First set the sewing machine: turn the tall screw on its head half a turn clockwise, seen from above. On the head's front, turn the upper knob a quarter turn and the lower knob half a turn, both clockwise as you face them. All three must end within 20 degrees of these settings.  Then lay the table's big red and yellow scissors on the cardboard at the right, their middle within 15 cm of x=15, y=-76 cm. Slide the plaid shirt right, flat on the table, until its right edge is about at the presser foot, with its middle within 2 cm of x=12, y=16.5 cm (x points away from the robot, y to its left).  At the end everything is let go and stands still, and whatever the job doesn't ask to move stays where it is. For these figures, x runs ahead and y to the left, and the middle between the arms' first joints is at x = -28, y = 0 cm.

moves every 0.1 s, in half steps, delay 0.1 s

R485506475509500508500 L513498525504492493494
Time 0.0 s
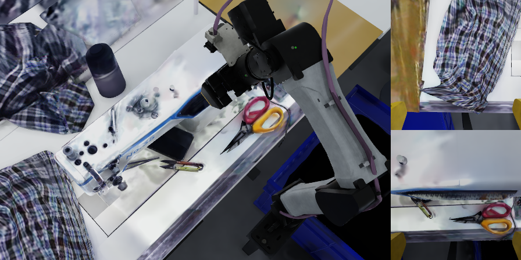C566 R518670357467589532574503567095 L411669255470589533569496573094

R468512452516502518500 L524496548506484487494
R472508453516502518500 L524496546508484488500
R468494455524504524500 L525494547509476484491
R460492464530508527500 L526492545510470482492
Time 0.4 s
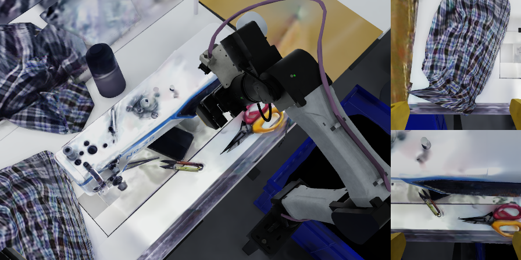C566 R514674348462586534571504570095 L414669262474590535567491574087

R454506453528506525500 L530490554510468480500
R452502451531506528500 L534492558512466478492
R453496460536512532500 L532494554510462477492
R454494464534512531500 L531494549510462477500
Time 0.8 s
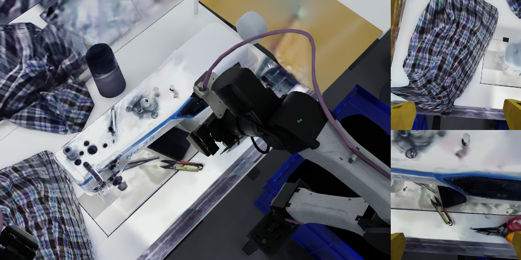C566 R509677338453579541567502574095 L418668271477590537558483579078

R452492467533518535500 L529494548510460477493
R450490471532522539500 L529494548510460477493
R455490473529524542500 L528494544509462478500
R458486478534518536492 L531494549511458475493
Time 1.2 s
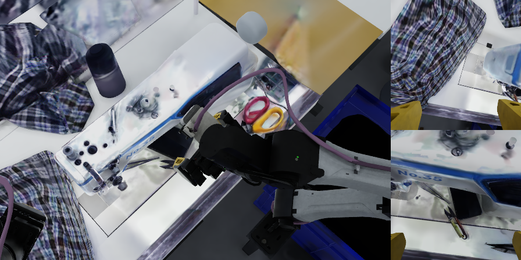C566 R501681326443567549563497577095 L422668280480590539544472586067

R459480482540512531492 L533494556513454474493
R456480480546506523485 L537494563513450471490
R452484476551502519489 L537496566514448470494
R446488470553504519479 L533496562513448471491
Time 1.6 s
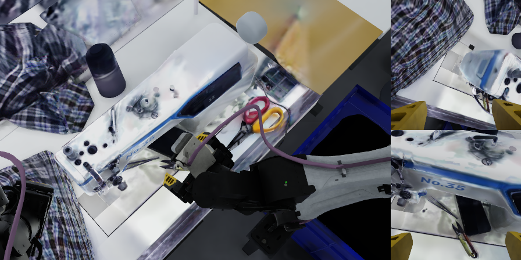C566 R493683317435549558561489579079 L428666292484589543522461589056

R440492465552504520484 L531498555513450471494
R452482476541508523491 L520496540509458478500
R452478476530512535483 L519496539509460478494
R455470475519514544484 L518494540509462481494
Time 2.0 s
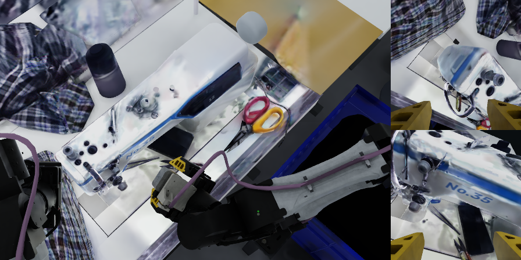C566 R484689310431534564557471577057 L432666301486588546498454589048

R455478470515512546492 L519496539507466480500
R471476482508512536500 L513500525504474487500
R477470487499512540490 L510500522504476487495
R481468488494512543490 L511500521504476487495
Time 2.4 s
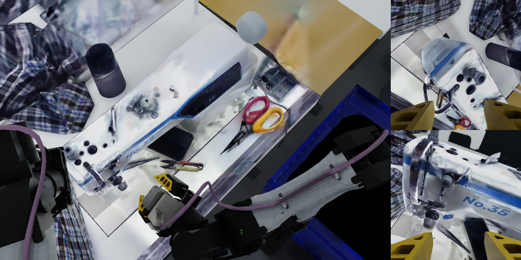C566 R477690305428519567562472574043 L435666307487587548482450585043

R481480485494510540494 L511498524504478487500
R485488487495508533500 L511502521502480489500
R491482492493508529500 L508504512500484492500
R494480495491508527494 L504504504498490496500
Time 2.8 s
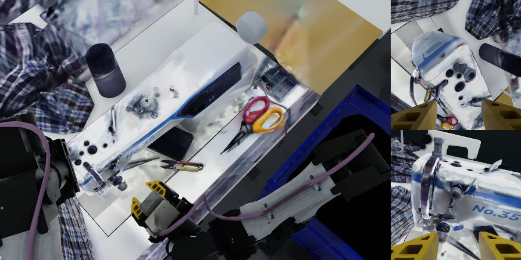C566 R473689302428509569567483573035 L437665310487586550472449581039

R495484493491506527494 L500502500499494499500
R494492492493506526500
R494496492491504525500
R495492493493504523500
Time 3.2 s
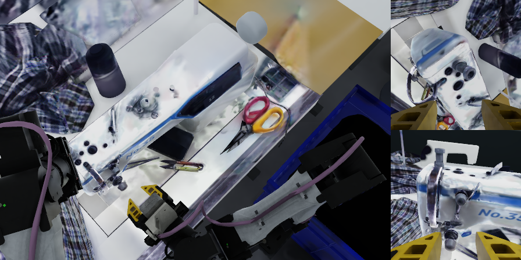C566 R471689301428505569569491572030 L437666311488586550469449580039

R501488496494504519500
R504490498494504513500
R506492500496504507500
R504494501497502506500 L501504499
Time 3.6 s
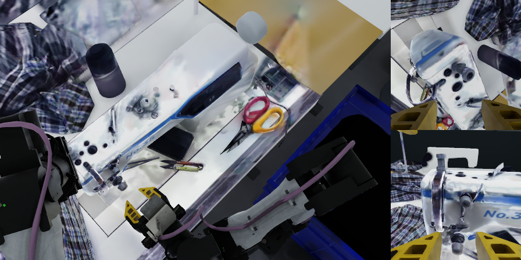C566 R470688300428501570570498572030 L437665311486586550468449580039

R504494501497502506500 L503504497
R506496500
R504498501
R503502500
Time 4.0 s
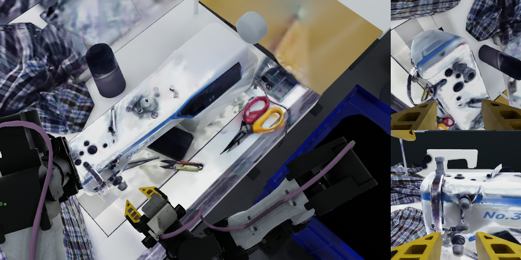C566 R470687300429500570570501571030 L437666311487586549468449580039

hold
hold
hold
hold
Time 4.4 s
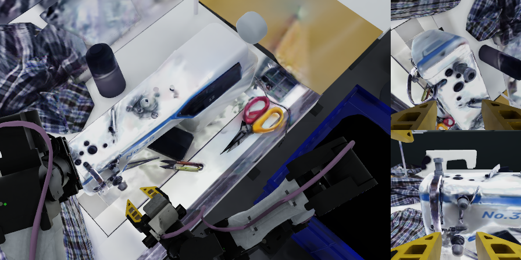C566 R471687300429499571571501571030 L437666311487586549468449580039

hold
R493502507509500490500
R489504515517500481500
R483504525528500472500
R476504532534500466500
R472504537538498461500 L498510514499500499500
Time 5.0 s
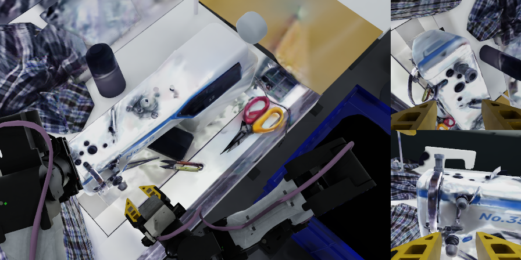C566 R470688302430500571571489570030 L437666311487586549468450580039

R471502533539496460500 L493522529496500499500
R469498528538496461500 L492532541494500497500
R470496524534494466500 L490536547494500497500
R473490518527494476500 L493528537
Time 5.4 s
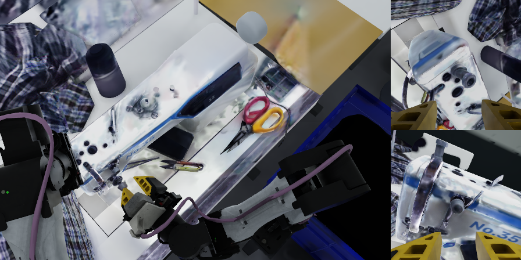C566 R467691307430501572566461565030 L436670314488588546468452582039

R471484517522496482500 L494518527497500500500
R470484516519496485500 L496510523
R471480517515496489500 L494508522500500500500
R474478514511496494500 L495512517
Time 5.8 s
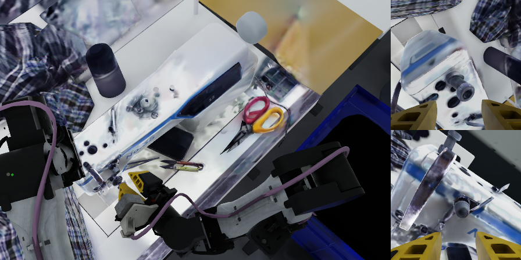C566 R464693310430502571558445560030 L436674318488589544468455583039

R476478511510498495500 L494512516
R476478511508498497500 L495514514497500500500
R475480513508498497500 L494518516
R478480515507498498500 L494520516496500499500
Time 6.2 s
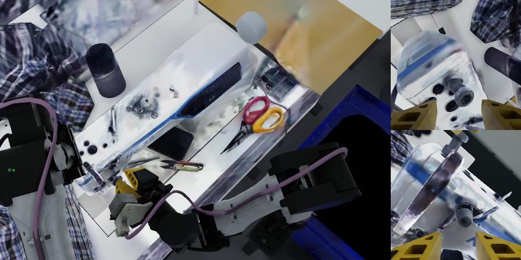C566 R462692312429502571554438556030 L435675319489589543468456584039

R481480509 L496514513
R485478505 L496508510
R486478504500498506500 L497502506
R488478505499500507500 L497500506
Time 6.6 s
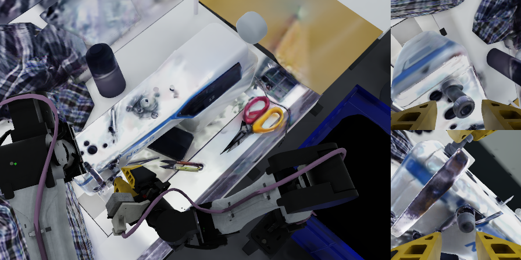C566 R461693313429503570552434555030 L435678320489590542468457584039

R488478505499500507500 L497500506
R492480503499500507500 L497500506
R496488502 L497502503
R499496501
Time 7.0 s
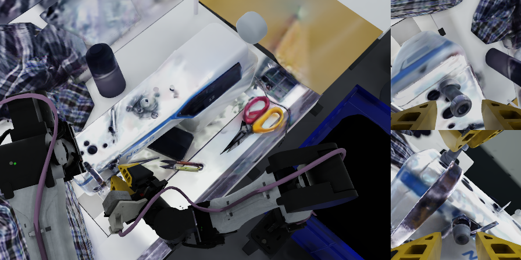C566 R460690313429501570553435555030 L435677321489590542468457584039

R499498501499500501492 L500502500500500500492
R500500500499500501492 L500502500500500500492
R500500500499500501484 L500502500500500500484
R500500500500500500486 L500502500500500500484
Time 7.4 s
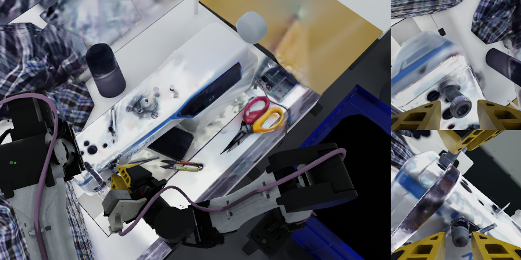C566 R460690313429501570554436555020 L435677321489590542468457584029

R499502499500500500489 L500502500500500500484
R499502499500498500489 L500502497499500499488
R499502499500498500493 L500502497499500499492
R499502499500498500493 L500504497499500499492
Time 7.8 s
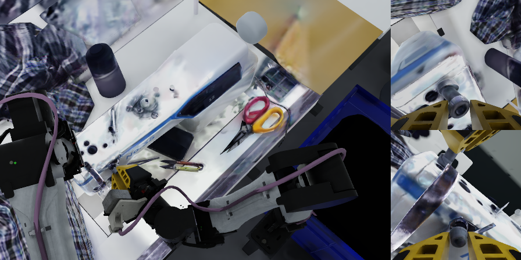C566 R460690313429500571554436555016 L435677321489590543468456584019

R499502499484498515493 L501502499494542519492
R499502499469498531490 L501504499488584537490
R499502499454498545490 L501502499483622555490
R499502499447498552490 L500502497481642563490
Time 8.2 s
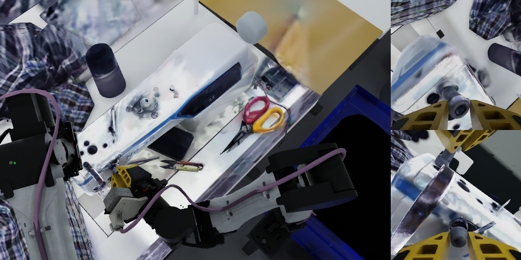C566 R460690313429500571558444559016 L435677322490590543487456589019

R499502499443498557490 L499502499480652570490
R499502499442498558490 L500502500480658573490
R499502499441498560490 L500502500478662575490
R500502500441498560490 L499502501480664576490
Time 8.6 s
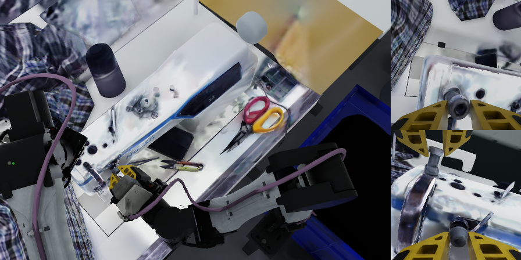C566 R460690313429500571569477569016 L437677323493591541556470577019

R500502500439500561490 L500500503478666578490
R500502500439500561490 L500500503478668578490
R500502500439500561490 L502500504480670579490
R500502500441500560490 L503500503480670579490
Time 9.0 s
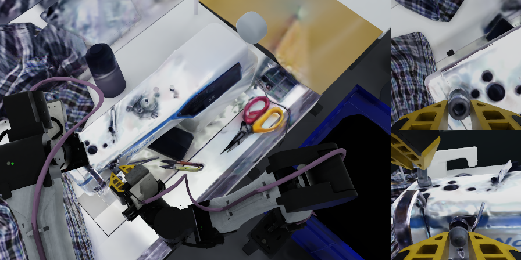C566 R460689313429500571570516570016 L439677323494592538598499520018

R500502500441500560490 L504500504480672579490
R500502500441500560490 L504500504480672579490
R501502501441500560490 L506500503478672578490
R501502501441500560490 L507500504479674580490
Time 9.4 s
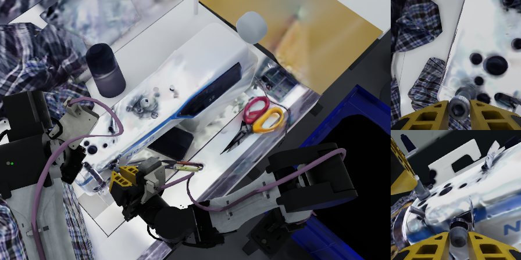C566 R460689313429500571560553560016 L441678321492593536582527450018

R501502501455500543490 L507500504483634563490
R501502501473500527490 L509500502487594545490
R501502501485500514490 L509500502491558527490
R501502501492500506490 L507500501495536517490
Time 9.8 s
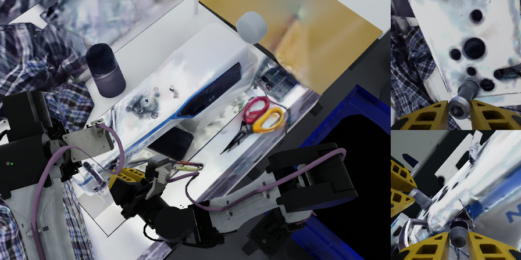C566 R460689314429500571547575547016 L441679320489593536535537414018

L508500500495522512490
L508500500498516509490
L508502500497512506490
L508500500497510506490
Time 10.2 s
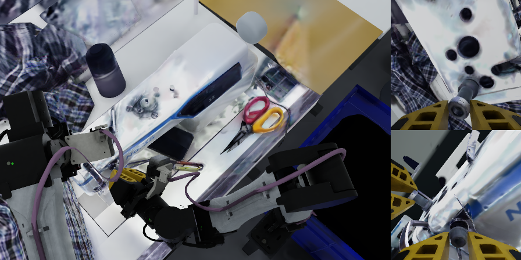C566 R460689314429500571545577545016 L441679319489593535526537411018

L508502500499508504490
L508502500499508504490
R501502501501500499514 L508500500497508503521
R501504501501500499514 L508500500497508503521
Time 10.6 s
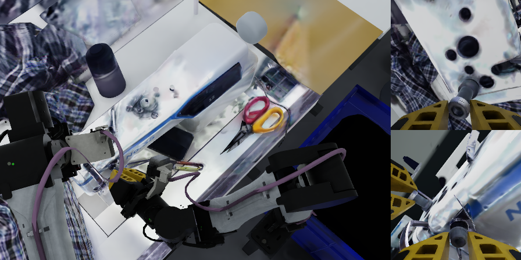C566 R460689314429500571545577545017 L440679319488593535525537411020

R501502501501500499511 L507500501499508501516
R501504501 L504498504
R503506500 L500496506
R503506500 L500496506
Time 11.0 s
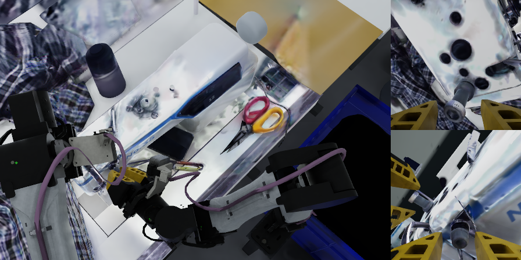C566 R460689314429500571544578545029 L441680318487593534521536409038

R524506479500500497505 L502478491507496498500
R546506458500500497505 L505460480511494499500
R543504464534502463506 L505454464512482495513
R533500479567504431500 L506446449517472491513
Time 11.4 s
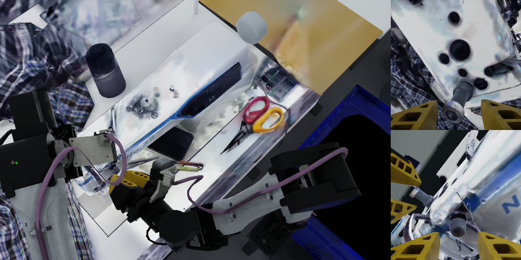C566 R463689310428500570545576546034 L442680318488593533521535409041

R518502500597506404500 L504442442519464488516
R513506504612506388500 L504446442521460486510
R511506502619504381500 L498458463523426469540
R510506501621504378500 L495472482524394452535
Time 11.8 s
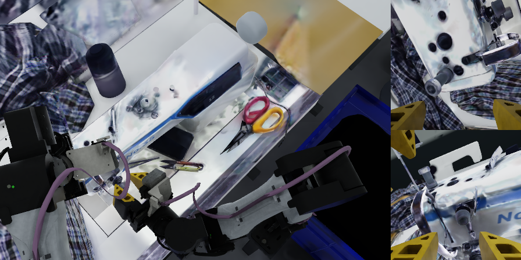C566 R464689308428499570567528569036 L444674310487593536536538415068

R510518498596502403500 L494480495529366438519
R510530498570502428500 L496484496530354430500
R510548495552502445500 L496484496530346428500
R508558494544502454500 L496480496532342426500
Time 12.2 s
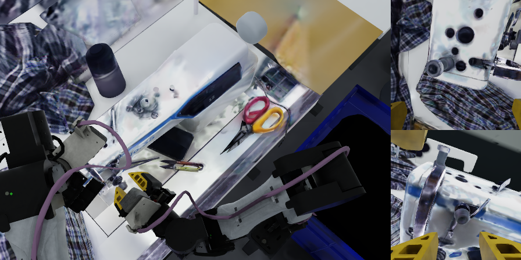C566 R464690308428500569566470568036 L444673311489592537579530447094

R508558494542502460500 L496476496533340425500
R511552491539502465500 L494476497533340425500
R509546490537502468500 L494476497533340425500
R511544488535502470500 L494476497533340425500
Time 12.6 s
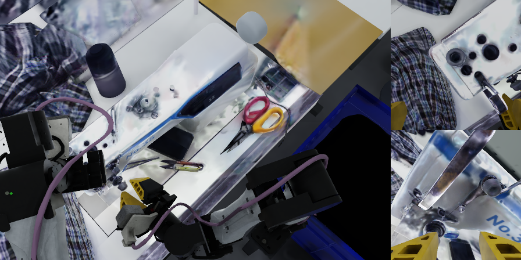C566 R464702308428502570553436556036 L441672313491592539596497527094

R511540491534500471500 L493476496532340426500
R510542492535500470500 L493476496532340426500
R506532500530500476500 L493476496526382448500
R499524504526502480500 L493476496520424466500
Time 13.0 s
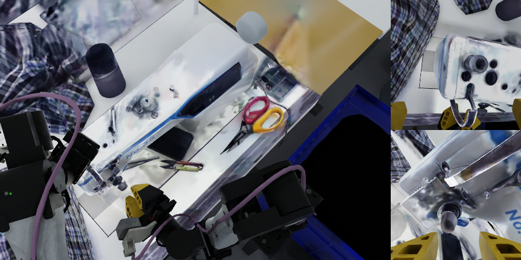C566 R464710307428502570541420545036 L439672313492590542555469578094

R492508512516502488500 L491476495515458484500
R488500513511500494500 L491476495511476494500
R482494516507500498500 L491476495510484498500
R485496511 L491476495510490501500
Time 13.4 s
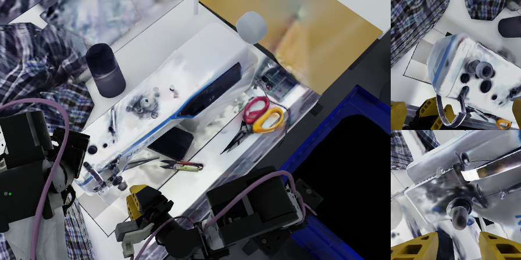C566 R463713308429502570532412534036 L438672312491590543525461588094

R486498506 L493478496509494502500
R486498506501498501500 L494480495507496504500
R483498509 L497486497
R482498511503498500500 L499496499
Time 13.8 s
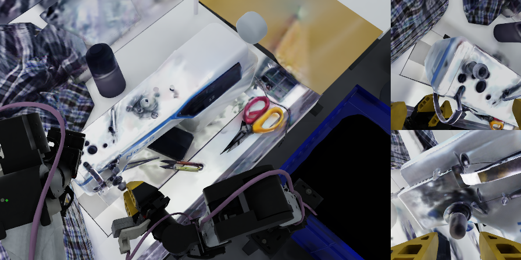C566 R461713310429501571531411532036 L437669311490588546521457588094

R488498508 L497504500
R492500503 L499504501
R496500499 L499504501
R496500496 L500504500
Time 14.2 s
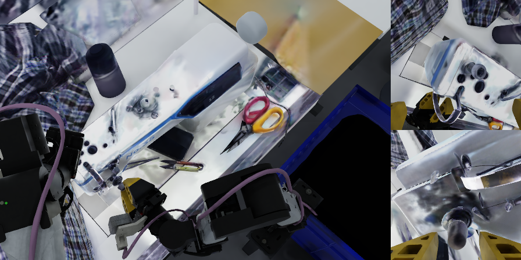C566 R460713312429501570530410531036 L437669311489588546521457588094

R497498497 L500504500
L501504501
L501504501
L501504501
L501504501
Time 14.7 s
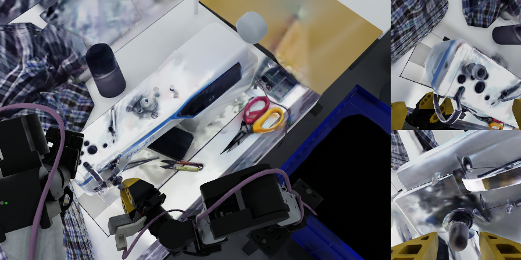C566 R460713311429501570530410531036 L437669311488588546521457588094

R499500499499500501492 L501504501
R500500500499500501492 L500504500
R500500500497500500484
R500500500497500500484
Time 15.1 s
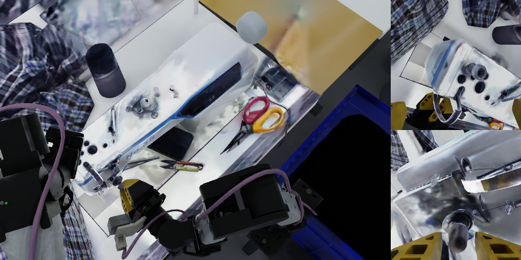C566 R459713311429501570530410532026 L437669311488588546521457588094

R500502500499500499485
R500502500500500497489
R500502500500500497493
R500502500500500497493
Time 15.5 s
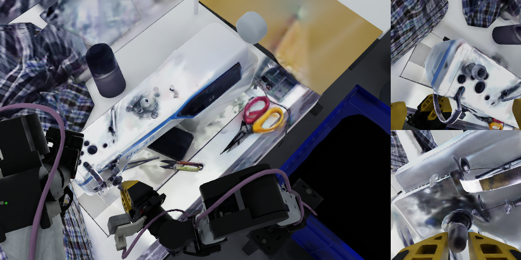C566 R459713312429500570531411532017 L437669311488588546521457588094

R500502500469500528493
R500502500438500560490
R500502500412500588490
R500502500399500603490
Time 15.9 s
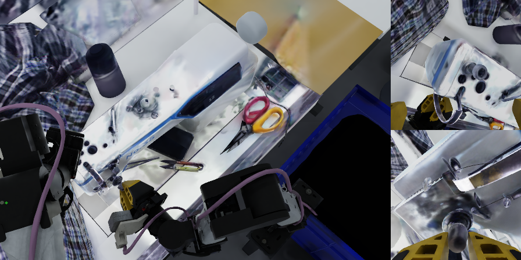C566 R459713311429501570540418542017 L437669311488588546521457588094

R500500500391500609490
R501500501387500613490
R501500501385500615490
R501500501385500615490
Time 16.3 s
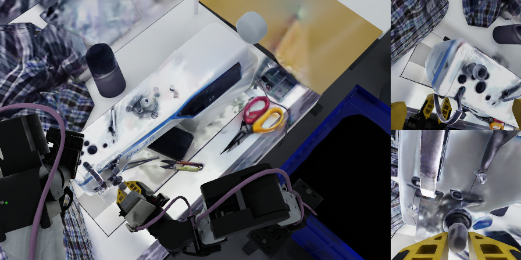C566 R459713311429501570569485571017 L437669311488588546521457588094

R503500503385502615490
R503500503385502615490
R504500504385502615490
R503500503385502615490
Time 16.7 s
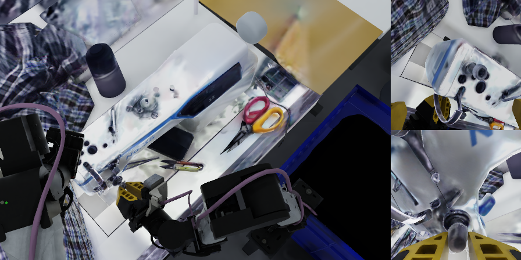C566 R459713311429500570557559558016 L437669311488588546521457588094

R504500504385502615490
R504502504385502615490
R504502504385502615490
R504502504384502614490
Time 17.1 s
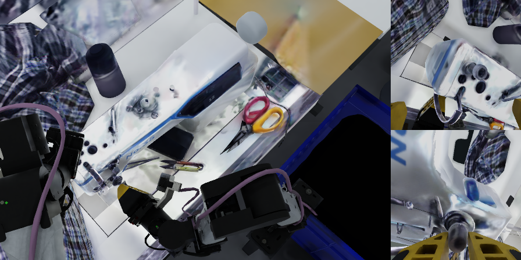C566 R460712312429501570510599510016 L437669311488588546521457588094

R506504505418502582490
R504504504450502549490
R504506504477502522490
R504506504489502509490
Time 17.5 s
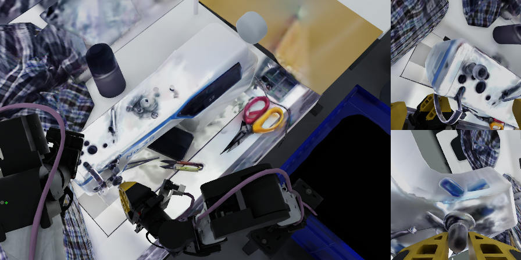C566 R460712312429501570472591470016 L437669311488588546521457588094

R504506504
R504506504
R504506504
R504506504
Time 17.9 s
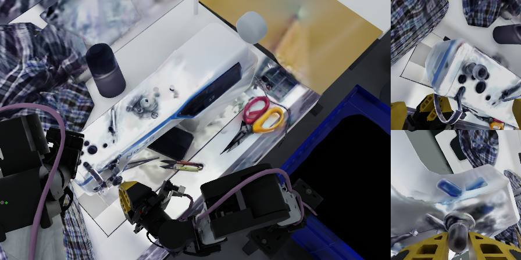C566 R460712312429501570468589467016 L437669311488588546521457588094

R504506504
R504506504501502496521
R504506504501502496521
R504506504503502497516
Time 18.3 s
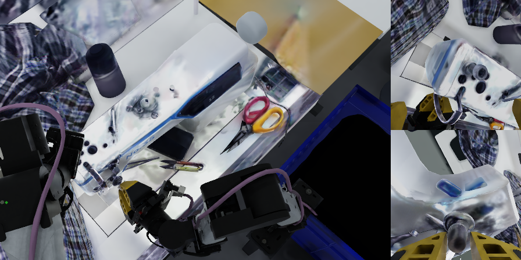C566 R460713312429501570469589467028 L437669311488588546521457588094

R503500503
hold
hold
R516496488 L490504491498490496500
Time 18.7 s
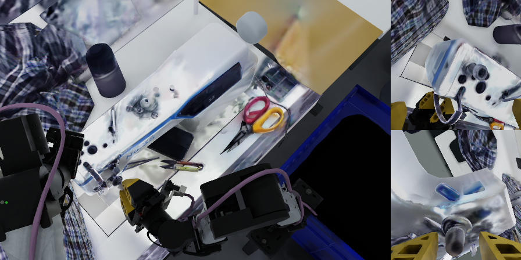C566 R460713312429502571470590468036 L437669311488588546521457588094

R533496476 L481508480498480493500
R549494461 L466514466498466487500
R554486449 L459512455498456485500
R539476463531500474500 L456500450502450486500
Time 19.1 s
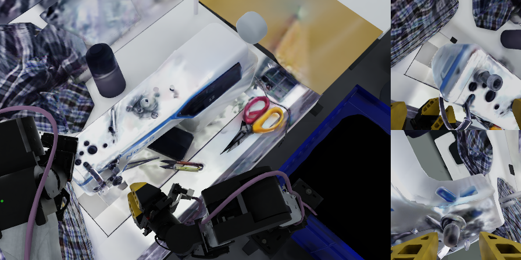C566 R466715309430503571472591469036 L433673309488590541512460591094

R520474483564502442500 L459490447505448486500
R507478495592502413500 L463490445506448487500
R503482497607500397500 L463492445506446487500
R501486496615500388500 L463500448505446486500
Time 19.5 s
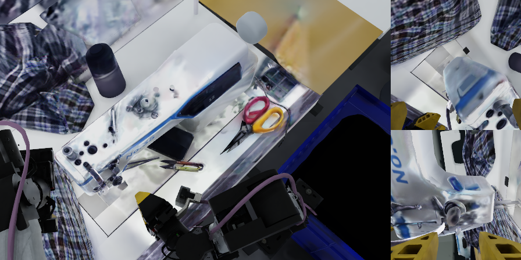C566 R469714306430501571499600497036 L425677301486592536486463592094

R500486494617498385500 L461504454505446486500
R500486494619498384500 L458518457502450486500
R500486494619498381500 L458530457501456487500
R498486493608498393500 L458542462497470489500
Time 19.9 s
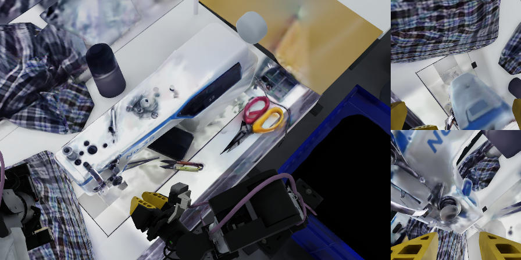C566 R469713306430501571550571549036 L418683294485595529461468586094

R498486493598498403500 L460548469495484490500
R498486493588498412500 L461548478495492493500
R498486493584498416500 L462560485493498493500
R498486493581498419500 L464572492490504493500
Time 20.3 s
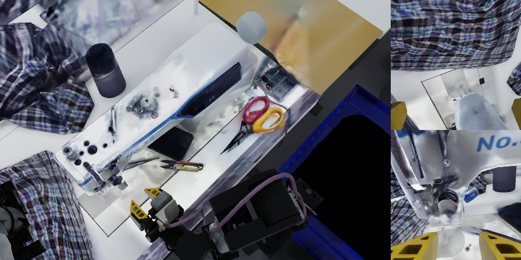C566 R469713306430501571571509570036 L411692287488597523450474582094

R497484494578498422500 L466578493488506492500
R497484494578498422500 L464578492490508493500
R495482493580496424500 L463576491490508493500
R497482492578496425500 L463576491488508495500
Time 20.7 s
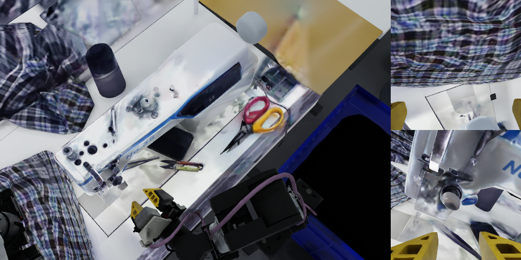C566 R469714306429501571562454563036 L405706286493598516450482585094

R500482494557496443500 L463578493488508495500
R504482498535494461500 L464580492487508494500
R509482502518494474500 L463578488487508494500
R519484509513492471500 L461578486486508495500
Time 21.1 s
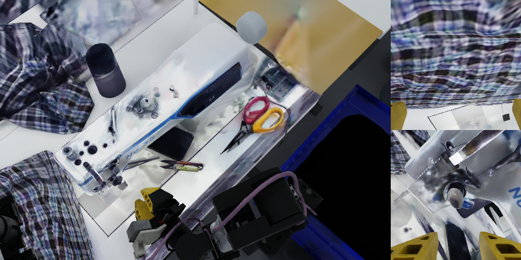C566 R470714306429503571542422545036 L400720285498599510452490587094

R525492517511490464500 L461576484486508495500
R520498513508492470500 L471552487489508498500
R525506517505488464500 L481524491494506500500
R534516522503484455500 L488498495
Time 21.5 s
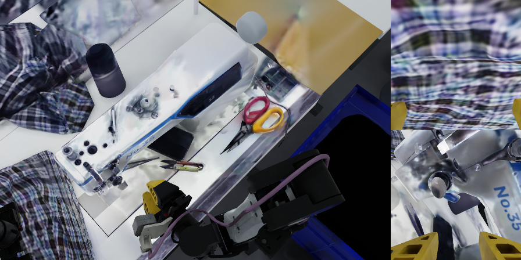C566 R474710309429507570533415542036 L396732283503600504454498589094

R553512537495482452500 L491488498
R562512542485482451500 L494488495
R546528523485484460500 L494488495
R551544521477484460500 L495488493
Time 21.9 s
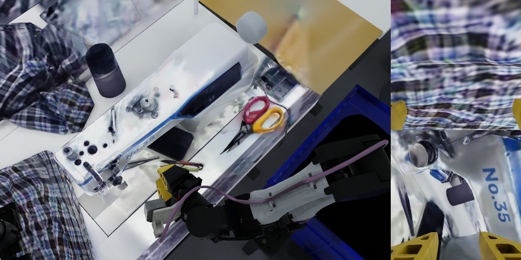C566 R482707317428521567515411544036 L395733284502600504456497590094

R556548524467484462500 L495488493
R548530522467488473500 L497488494
R548516516458492484500 L498488496
R546520509452492484500 L499488499
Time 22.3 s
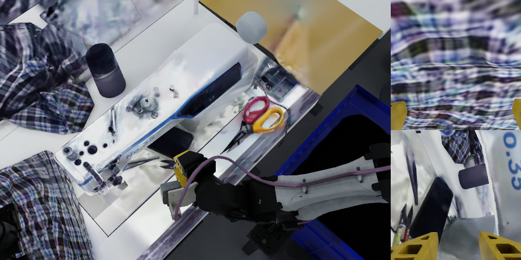C566 R491711324432539562500415553036 L395733283502600503456498590094

R552516517444498490500 L500490500
R553506516442502499500 L500492500
R547508508441502500500 L501496499
R547510505442500499500 L500496500
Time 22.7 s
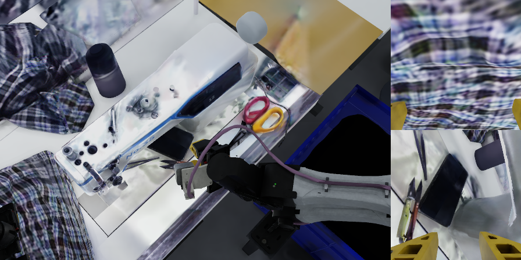C566 R499714331437554556498427568036 L394732283501600503456498590094

R551512506446496494500 L500496500
R556508507450492493500 L500496500
R547502502459484492500
R545506501460482494496
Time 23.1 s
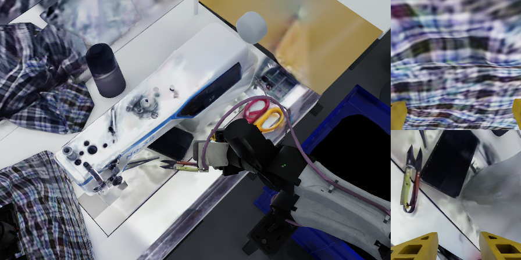C566 R513717339448572546504448585036 L394732283501600503456498590094

R545510501460482494500
R540506501466484496500
R538504502469484496500
R541502508471484496500
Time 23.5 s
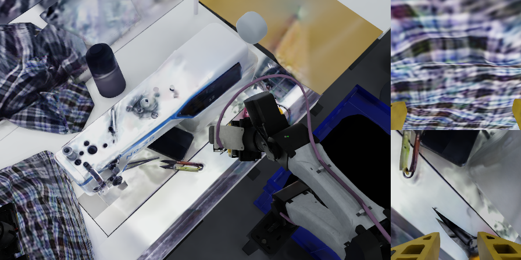C566 R524722344455584531502467594033 L394731283501600503456498590094

R546502515473488494500
R549504520475484491495
R551506519478480488495
R556506521481478488500
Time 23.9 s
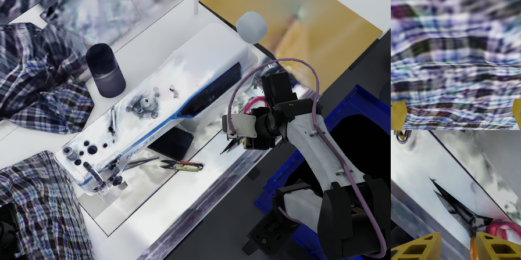C566 R534726349462591517500482598029 L394731283501600503456498590094

R559506524482472487500
R564510525482468484500
R555508520485468484500
R552508514485466484500
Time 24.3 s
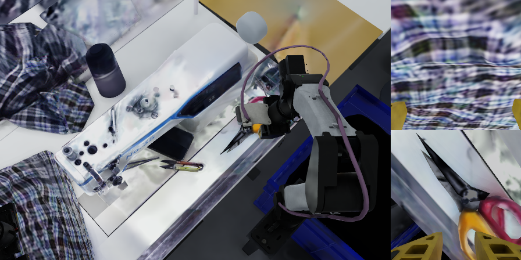C566 R545729356469595505489491599028 L394731283501600503456498590094

R546506509486466485500
R543504509486468485500
R530498500488476489500
R518500498490482496500
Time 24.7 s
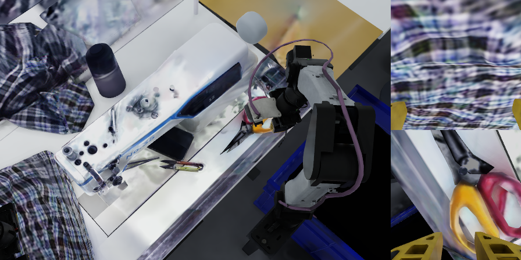C566 R553733361477597497474497597028 L394731283501600503456498590094

R511504494490490499500
R508508497492494500500
R504504498493496502500
R504502504496496502500
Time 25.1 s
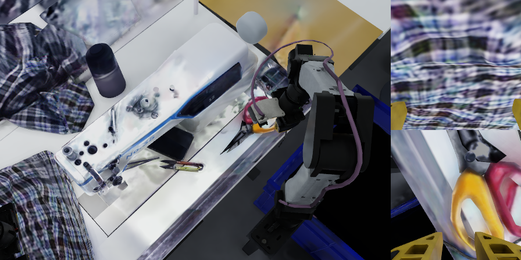C566 R556735361480598493468500595028 L394731283501600503456498590094

R503500506
R505502507
R503500506496498502500
R500496503
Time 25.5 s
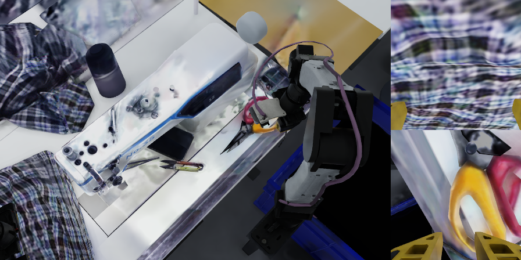C566 R557737362481598493467501594028 L394732283501600503456498590094

R497492500
R496490499
R494488497
R494488497
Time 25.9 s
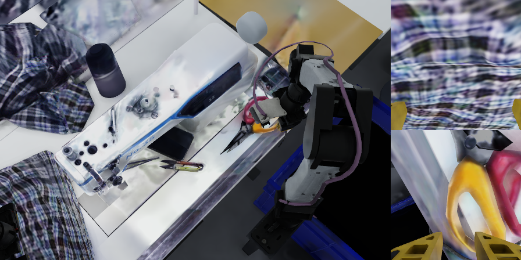C566 R557738363481598493466501594028 L394732283501600503456498590094

R494488495
R494490492494502503500
R494494489493502505500
R494496489494502503500
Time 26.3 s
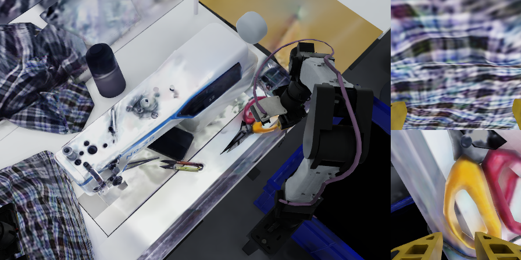C566 R558737363481598492466501594028 L394732283501600503456498590094

R494498495
R497500497
hold
hold
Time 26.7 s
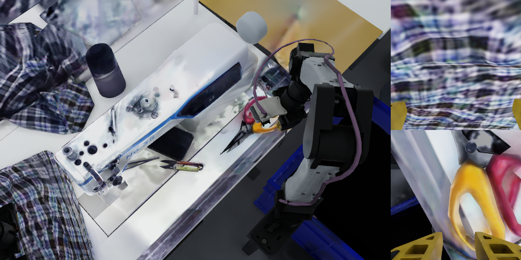C566 R557737362480598491466502594028 L394732283501600503456498590094

hold
R503508500503500497500
R506516500505500491500
R506524500504500490500
R507530498504500490500
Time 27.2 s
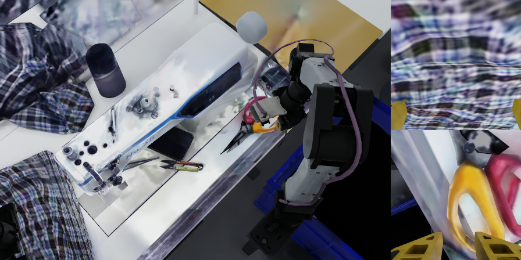C566 R557737362480598491467502594028 L394732283501600503456498590094

R507528501505500491500
R506528500504500493500
R506526500503498494500
R504526501503498494500
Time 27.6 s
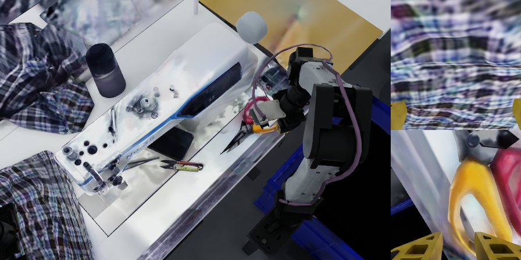C566 R558740362482598493468501595028 L394732283501600503456498590094

R503528500503498494500
R504528498500498494500
R504522498500498494500
R504514498500498494500
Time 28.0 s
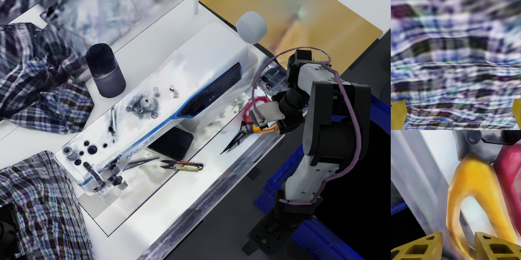C566 R558743362482598493468501595028 L394732283501600503456498590094

R504510498503498494500
R503508497
R503508497
R504508496
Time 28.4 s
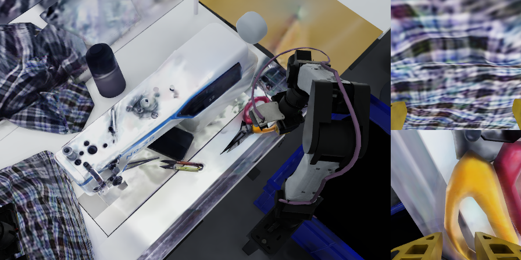C566 R558744363482598493468501595028 L394732283501600503456498590094

R503506497
R503504497
R501500499500498497472
R501498499500500500472
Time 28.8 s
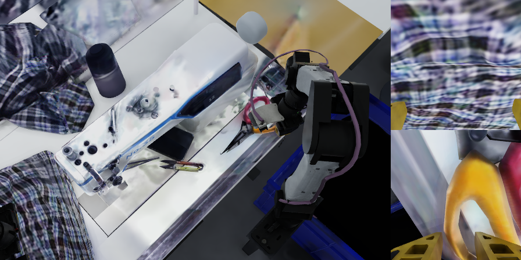C566 R558745362484598493468502595022 L394732283501600503456498590094

R501498501500500500484
R499498499499500501484
R499498499499500501484
hold
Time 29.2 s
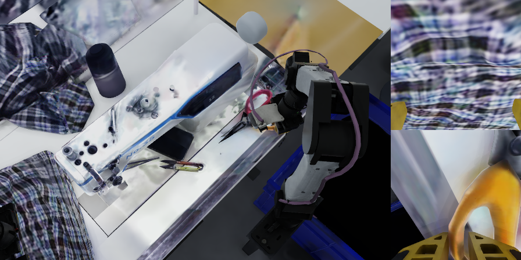C566 R558745362485599493467502595016 L394732283501600503456498590094

hold
hold
hold
hold
hold
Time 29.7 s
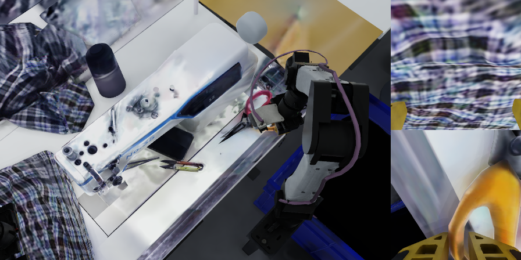C566 R558745362485599492467503595016 L394732283501600503456498590094

R499498504
R499498504
R499498504
R499498504
R499498504
R499498504
R499498504
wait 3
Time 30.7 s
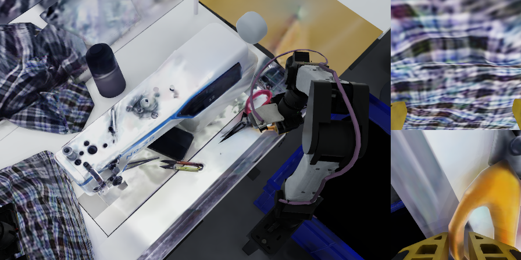C566 R558745362485599492467502595016 L394732283501600503456498590094

hold
R500474500
R501448501
R522428512501508499490
R541418521503516500490
R559440524500532500490
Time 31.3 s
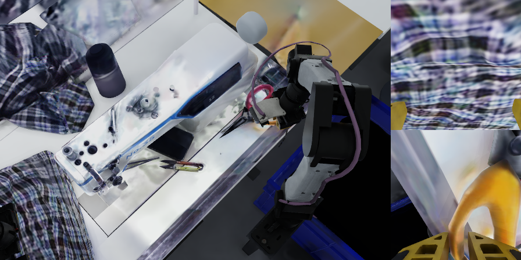C566 R558740364484599492468502595016 L394732283501600503456498590094

R568464523497542500490
R569486522494548500490
R568500526490552502490
R571504535493554502490
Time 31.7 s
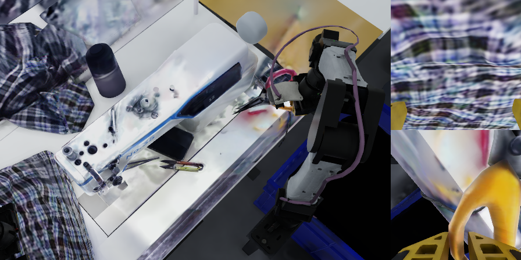C566 R570731371484599498489500599016 L394732283501600503456498590094

R572502543496556502490
R548500530497540500490
R539500541499542501490
R537502552499544501490
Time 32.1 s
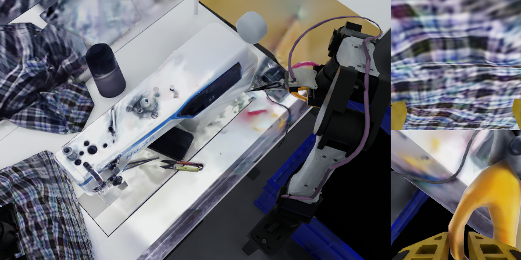C566 R580731378484599501513501599016 L394732283501600503456498590094

R531504547499538501490
R525506550500542500490
R514504547497548500490
R502504569500556500490
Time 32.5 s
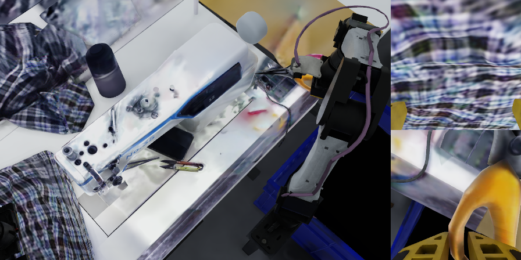C566 R584731385484599503531502595016 L394732283501600503456498590094

R493506585500560500490
R481508590500558500490
R474508592500558500490
R479508565500546500490
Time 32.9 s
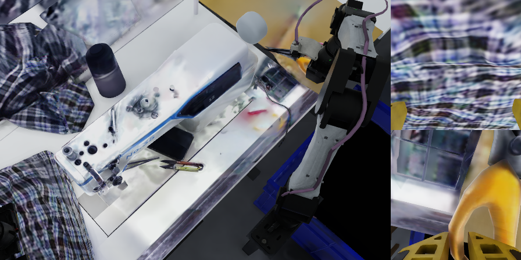C566 R584732398485599507554502584016 L394732283501600503456498590094

R483508563499548499490
R484508569499552499490
R489506563500542497490
R485508567501544496490
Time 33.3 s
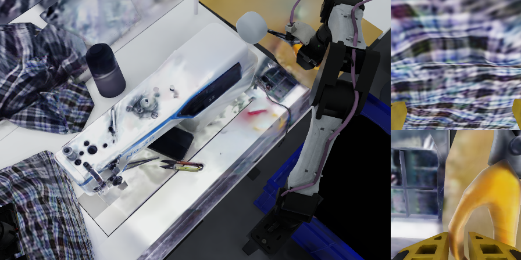C566 R580732409486598510571503570016 L394732283501600503456498590094

R484508569498550496490
R493508558500542494490
R491510564500544494490
R489510563497548494490
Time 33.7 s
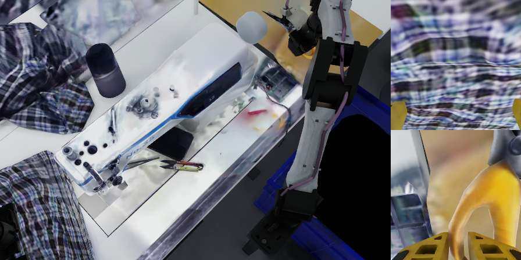C566 R576732419488598512583504555016 L394732283501600503456498590094

R496508555500540494490
R494516548500542494490
R495520536496546496490
R501530538497536494490
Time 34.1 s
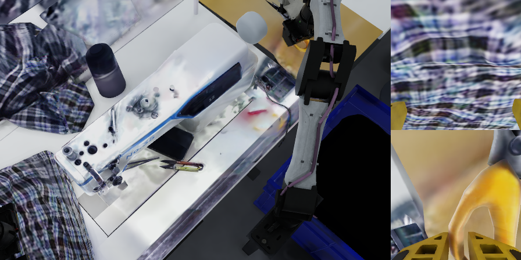C566 R574733428490599513592504539016 L394732283501600503456498590094

R500540533498524493490
R502544515498514493490
R505530510498508493490
R508524512502506491490
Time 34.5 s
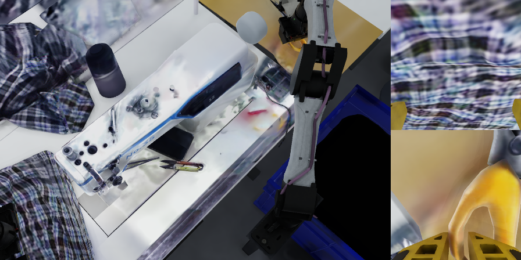C566 R572738431491599512596505528016 L394732283501600503456498590094

R508526515505504491490
R508530515505504491490
R508530515504502493490
R508518521508502491490
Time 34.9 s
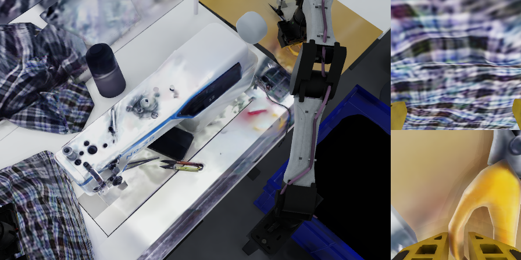C566 R572741430491599510596506527016 L394732283501600503456498590094

R510518522510502492490
R508518521508502491490
R508514515507502493490
R508506518507502493490
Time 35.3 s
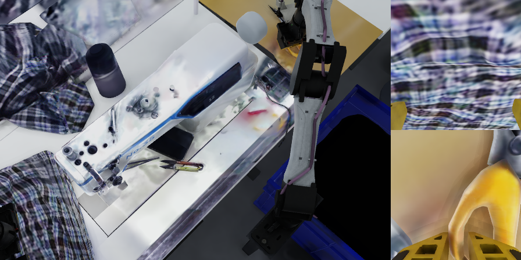C566 R572743431491599510596506527016 L394732283501600503456498590094

R508506515507502493490
R508506515507502493490
R508506515507502493490
R505504512505502494490
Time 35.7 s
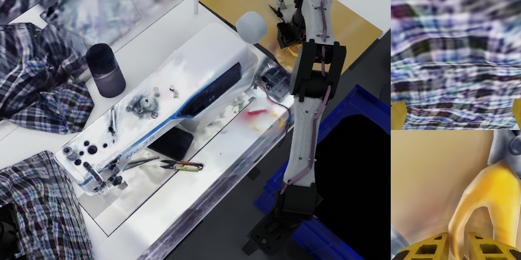C566 R573744432492599512596505527016 L394732283501600503456498590094

R505502507503500494490
R503500503
hold
hold
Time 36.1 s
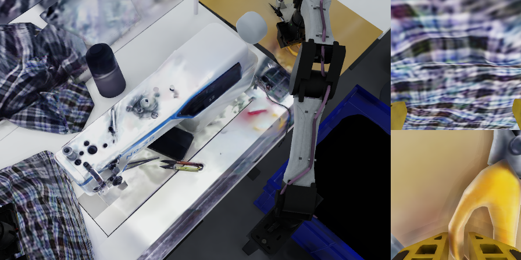C566 R573744432493599513596503526016 L394732283501600503456498590094

hold
hold
hold
R501500501501500499514
R501500501501500499511
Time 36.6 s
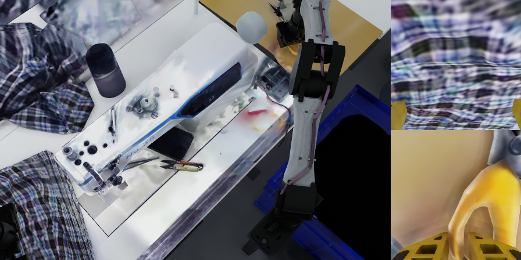C566 R573744433494599513596502527017 L394732283501600503456498590094

R501500499500500500509
R497494497
R496494496
R497494494
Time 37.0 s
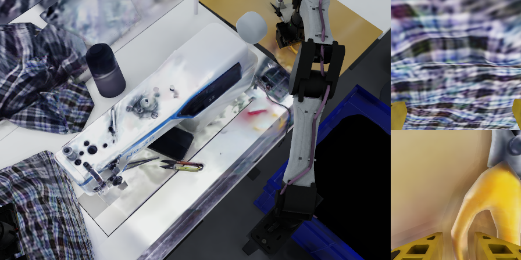C566 R574745433496599514596500526027 L394732283501600503456498590094

R496480496 L501526501
R497468497 L504554504
R497454503 L504568504
R497456503 L502568507
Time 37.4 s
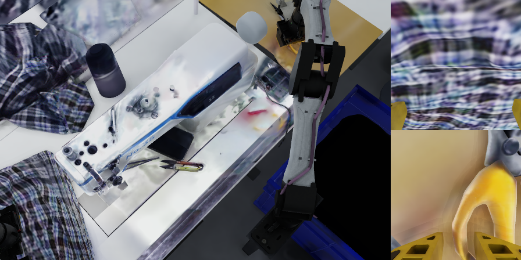C566 R574741434496599515596499526027 L395735282501600503456498590094

R498476490492500503500 L499564510
R496496475485500505500 L500568506
R503496446479500505500 L504566501
R509480433482500505500 L507564498
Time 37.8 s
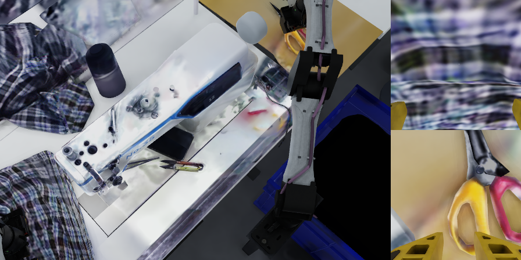C566 R574731437497598520596498526027 L395743282501600504456497590094

R512470436486500504500 L510560498
R517438440 L520560505497494497500
R529406467514500502500 L530560511496488496500
R532410462513500501500 L539560514494484495500
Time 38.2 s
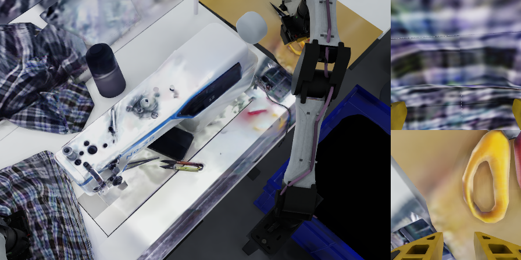C566 R573731426495600508596503526027 L395744282499600505456495590094

R525440472509498502500 L552562523495478493500
R513472485 L567564533497474489500
R503494497 L580564543498470487500
R500504497 L592564548499466483500
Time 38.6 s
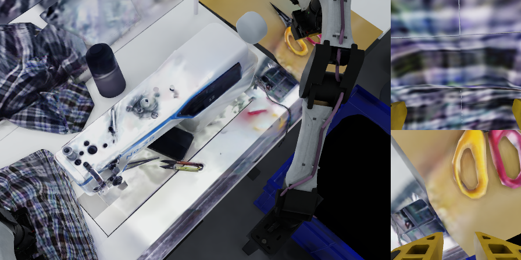C566 R578719421496599514597500526027 L397744283492600502449494586094

L597564550502464480500
L597564550503466479500
L586564540502472477500
L584566535502474477500
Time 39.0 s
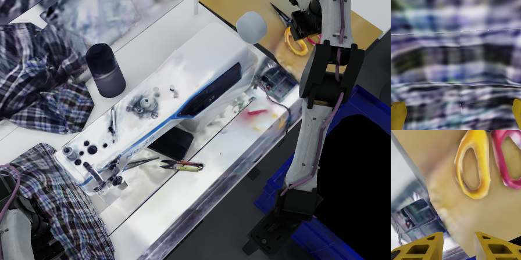C566 R577719421495599513596501527027 L403744289489599501438492578094

L580566534502476477500
L578566533502478477500
L575566530502480477500
L566566525502484477500
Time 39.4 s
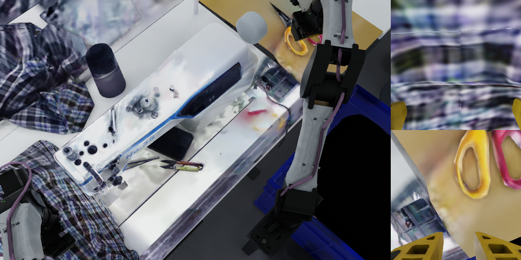C566 R578719421494599513596502527027 L408744292489599501431491572094

L565566524500486476500
L565566524500488476500
L566566525500488476500
L568566526499488477500
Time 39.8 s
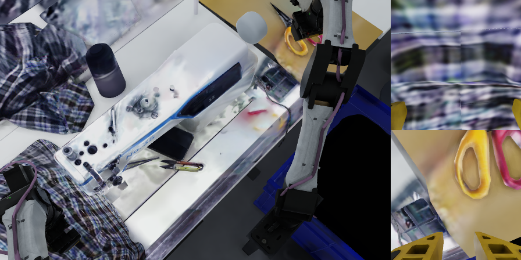C566 R578719421494599513596502527027 L410744293489599502428491568094

L565566526499490477500
L559566521499492477500
L556566518500494479500
L556564518500496479500
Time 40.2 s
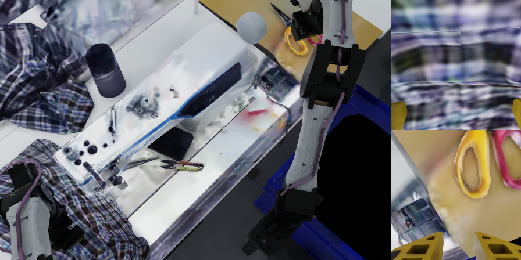C566 R578719421494599513596502527027 L412744294489599501425491566094

L555564517500496479500
L553566519500496479500
L553564519500496479500
L553564519500496479500
L553564519500498479500
L536538511500498479500
L519510506500498479500
L512468505500498479500
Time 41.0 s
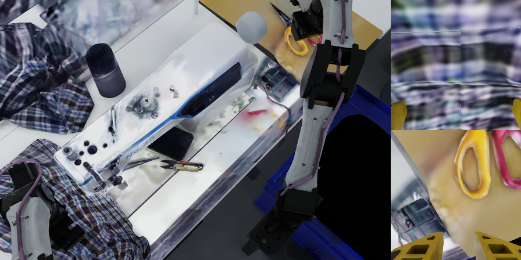C566 R578719421494599513596502527027 L412744294490599501425492565094

L503430503500498482500
L504398487499504486500
L505382462495508490500
L513374441494512492500
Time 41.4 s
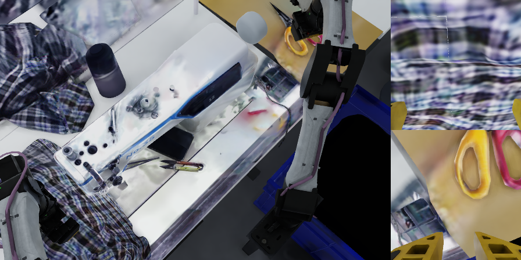C566 R578719421494599513596502527027 L411735297496600505424494565094

L515366438494514495500
L516402455496512496500
L515446468494508495500
L514482478493506493500
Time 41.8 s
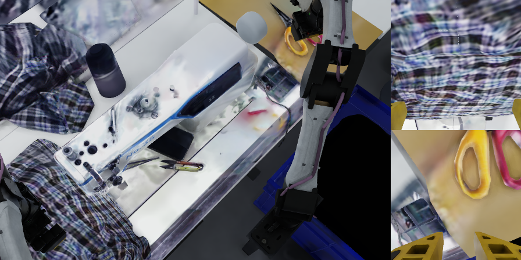C566 R578719421494599513596502527027 L411717291497600505427494568094

L512496487494504495500
L507494493
L505494494
L504496496
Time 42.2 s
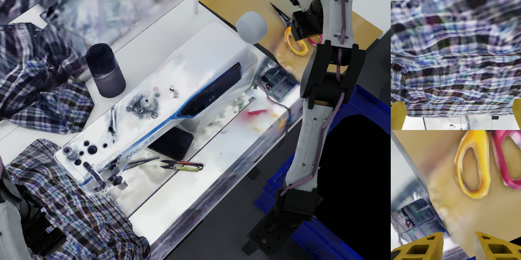C566 R578719421494599513596502527027 L412717289499600503428497569094

L501496499
L500496500
L499496501
hold
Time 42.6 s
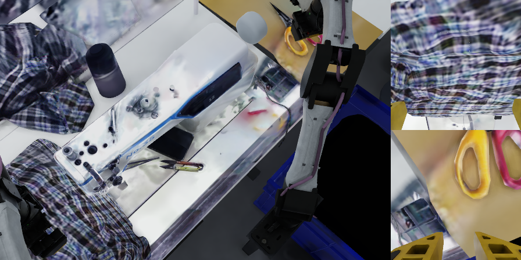C566 R578719421494599513596502527027 L413716289500600502428498569094

hold
hold
hold
hold
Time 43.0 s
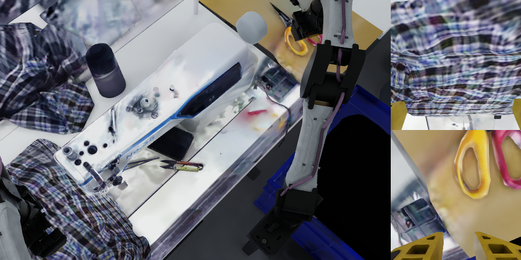C566 R578719421494599513596502527027 L413716289500600502428498570094

hold
hold
hold
hold
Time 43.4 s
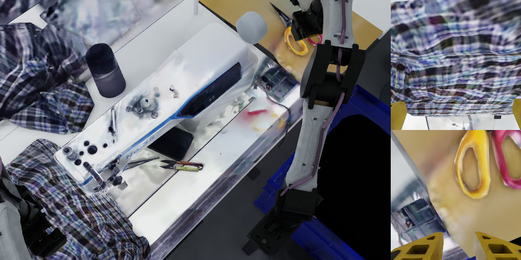C566 R578719421494599513596502527027 L413716289500600502428498570094

hold
hold
hold
hold
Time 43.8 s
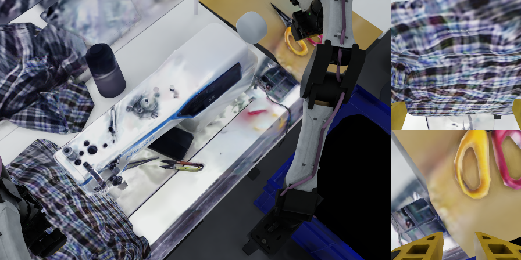C566 R578719421494599513596502527027 L413716289500600502428498570094

done
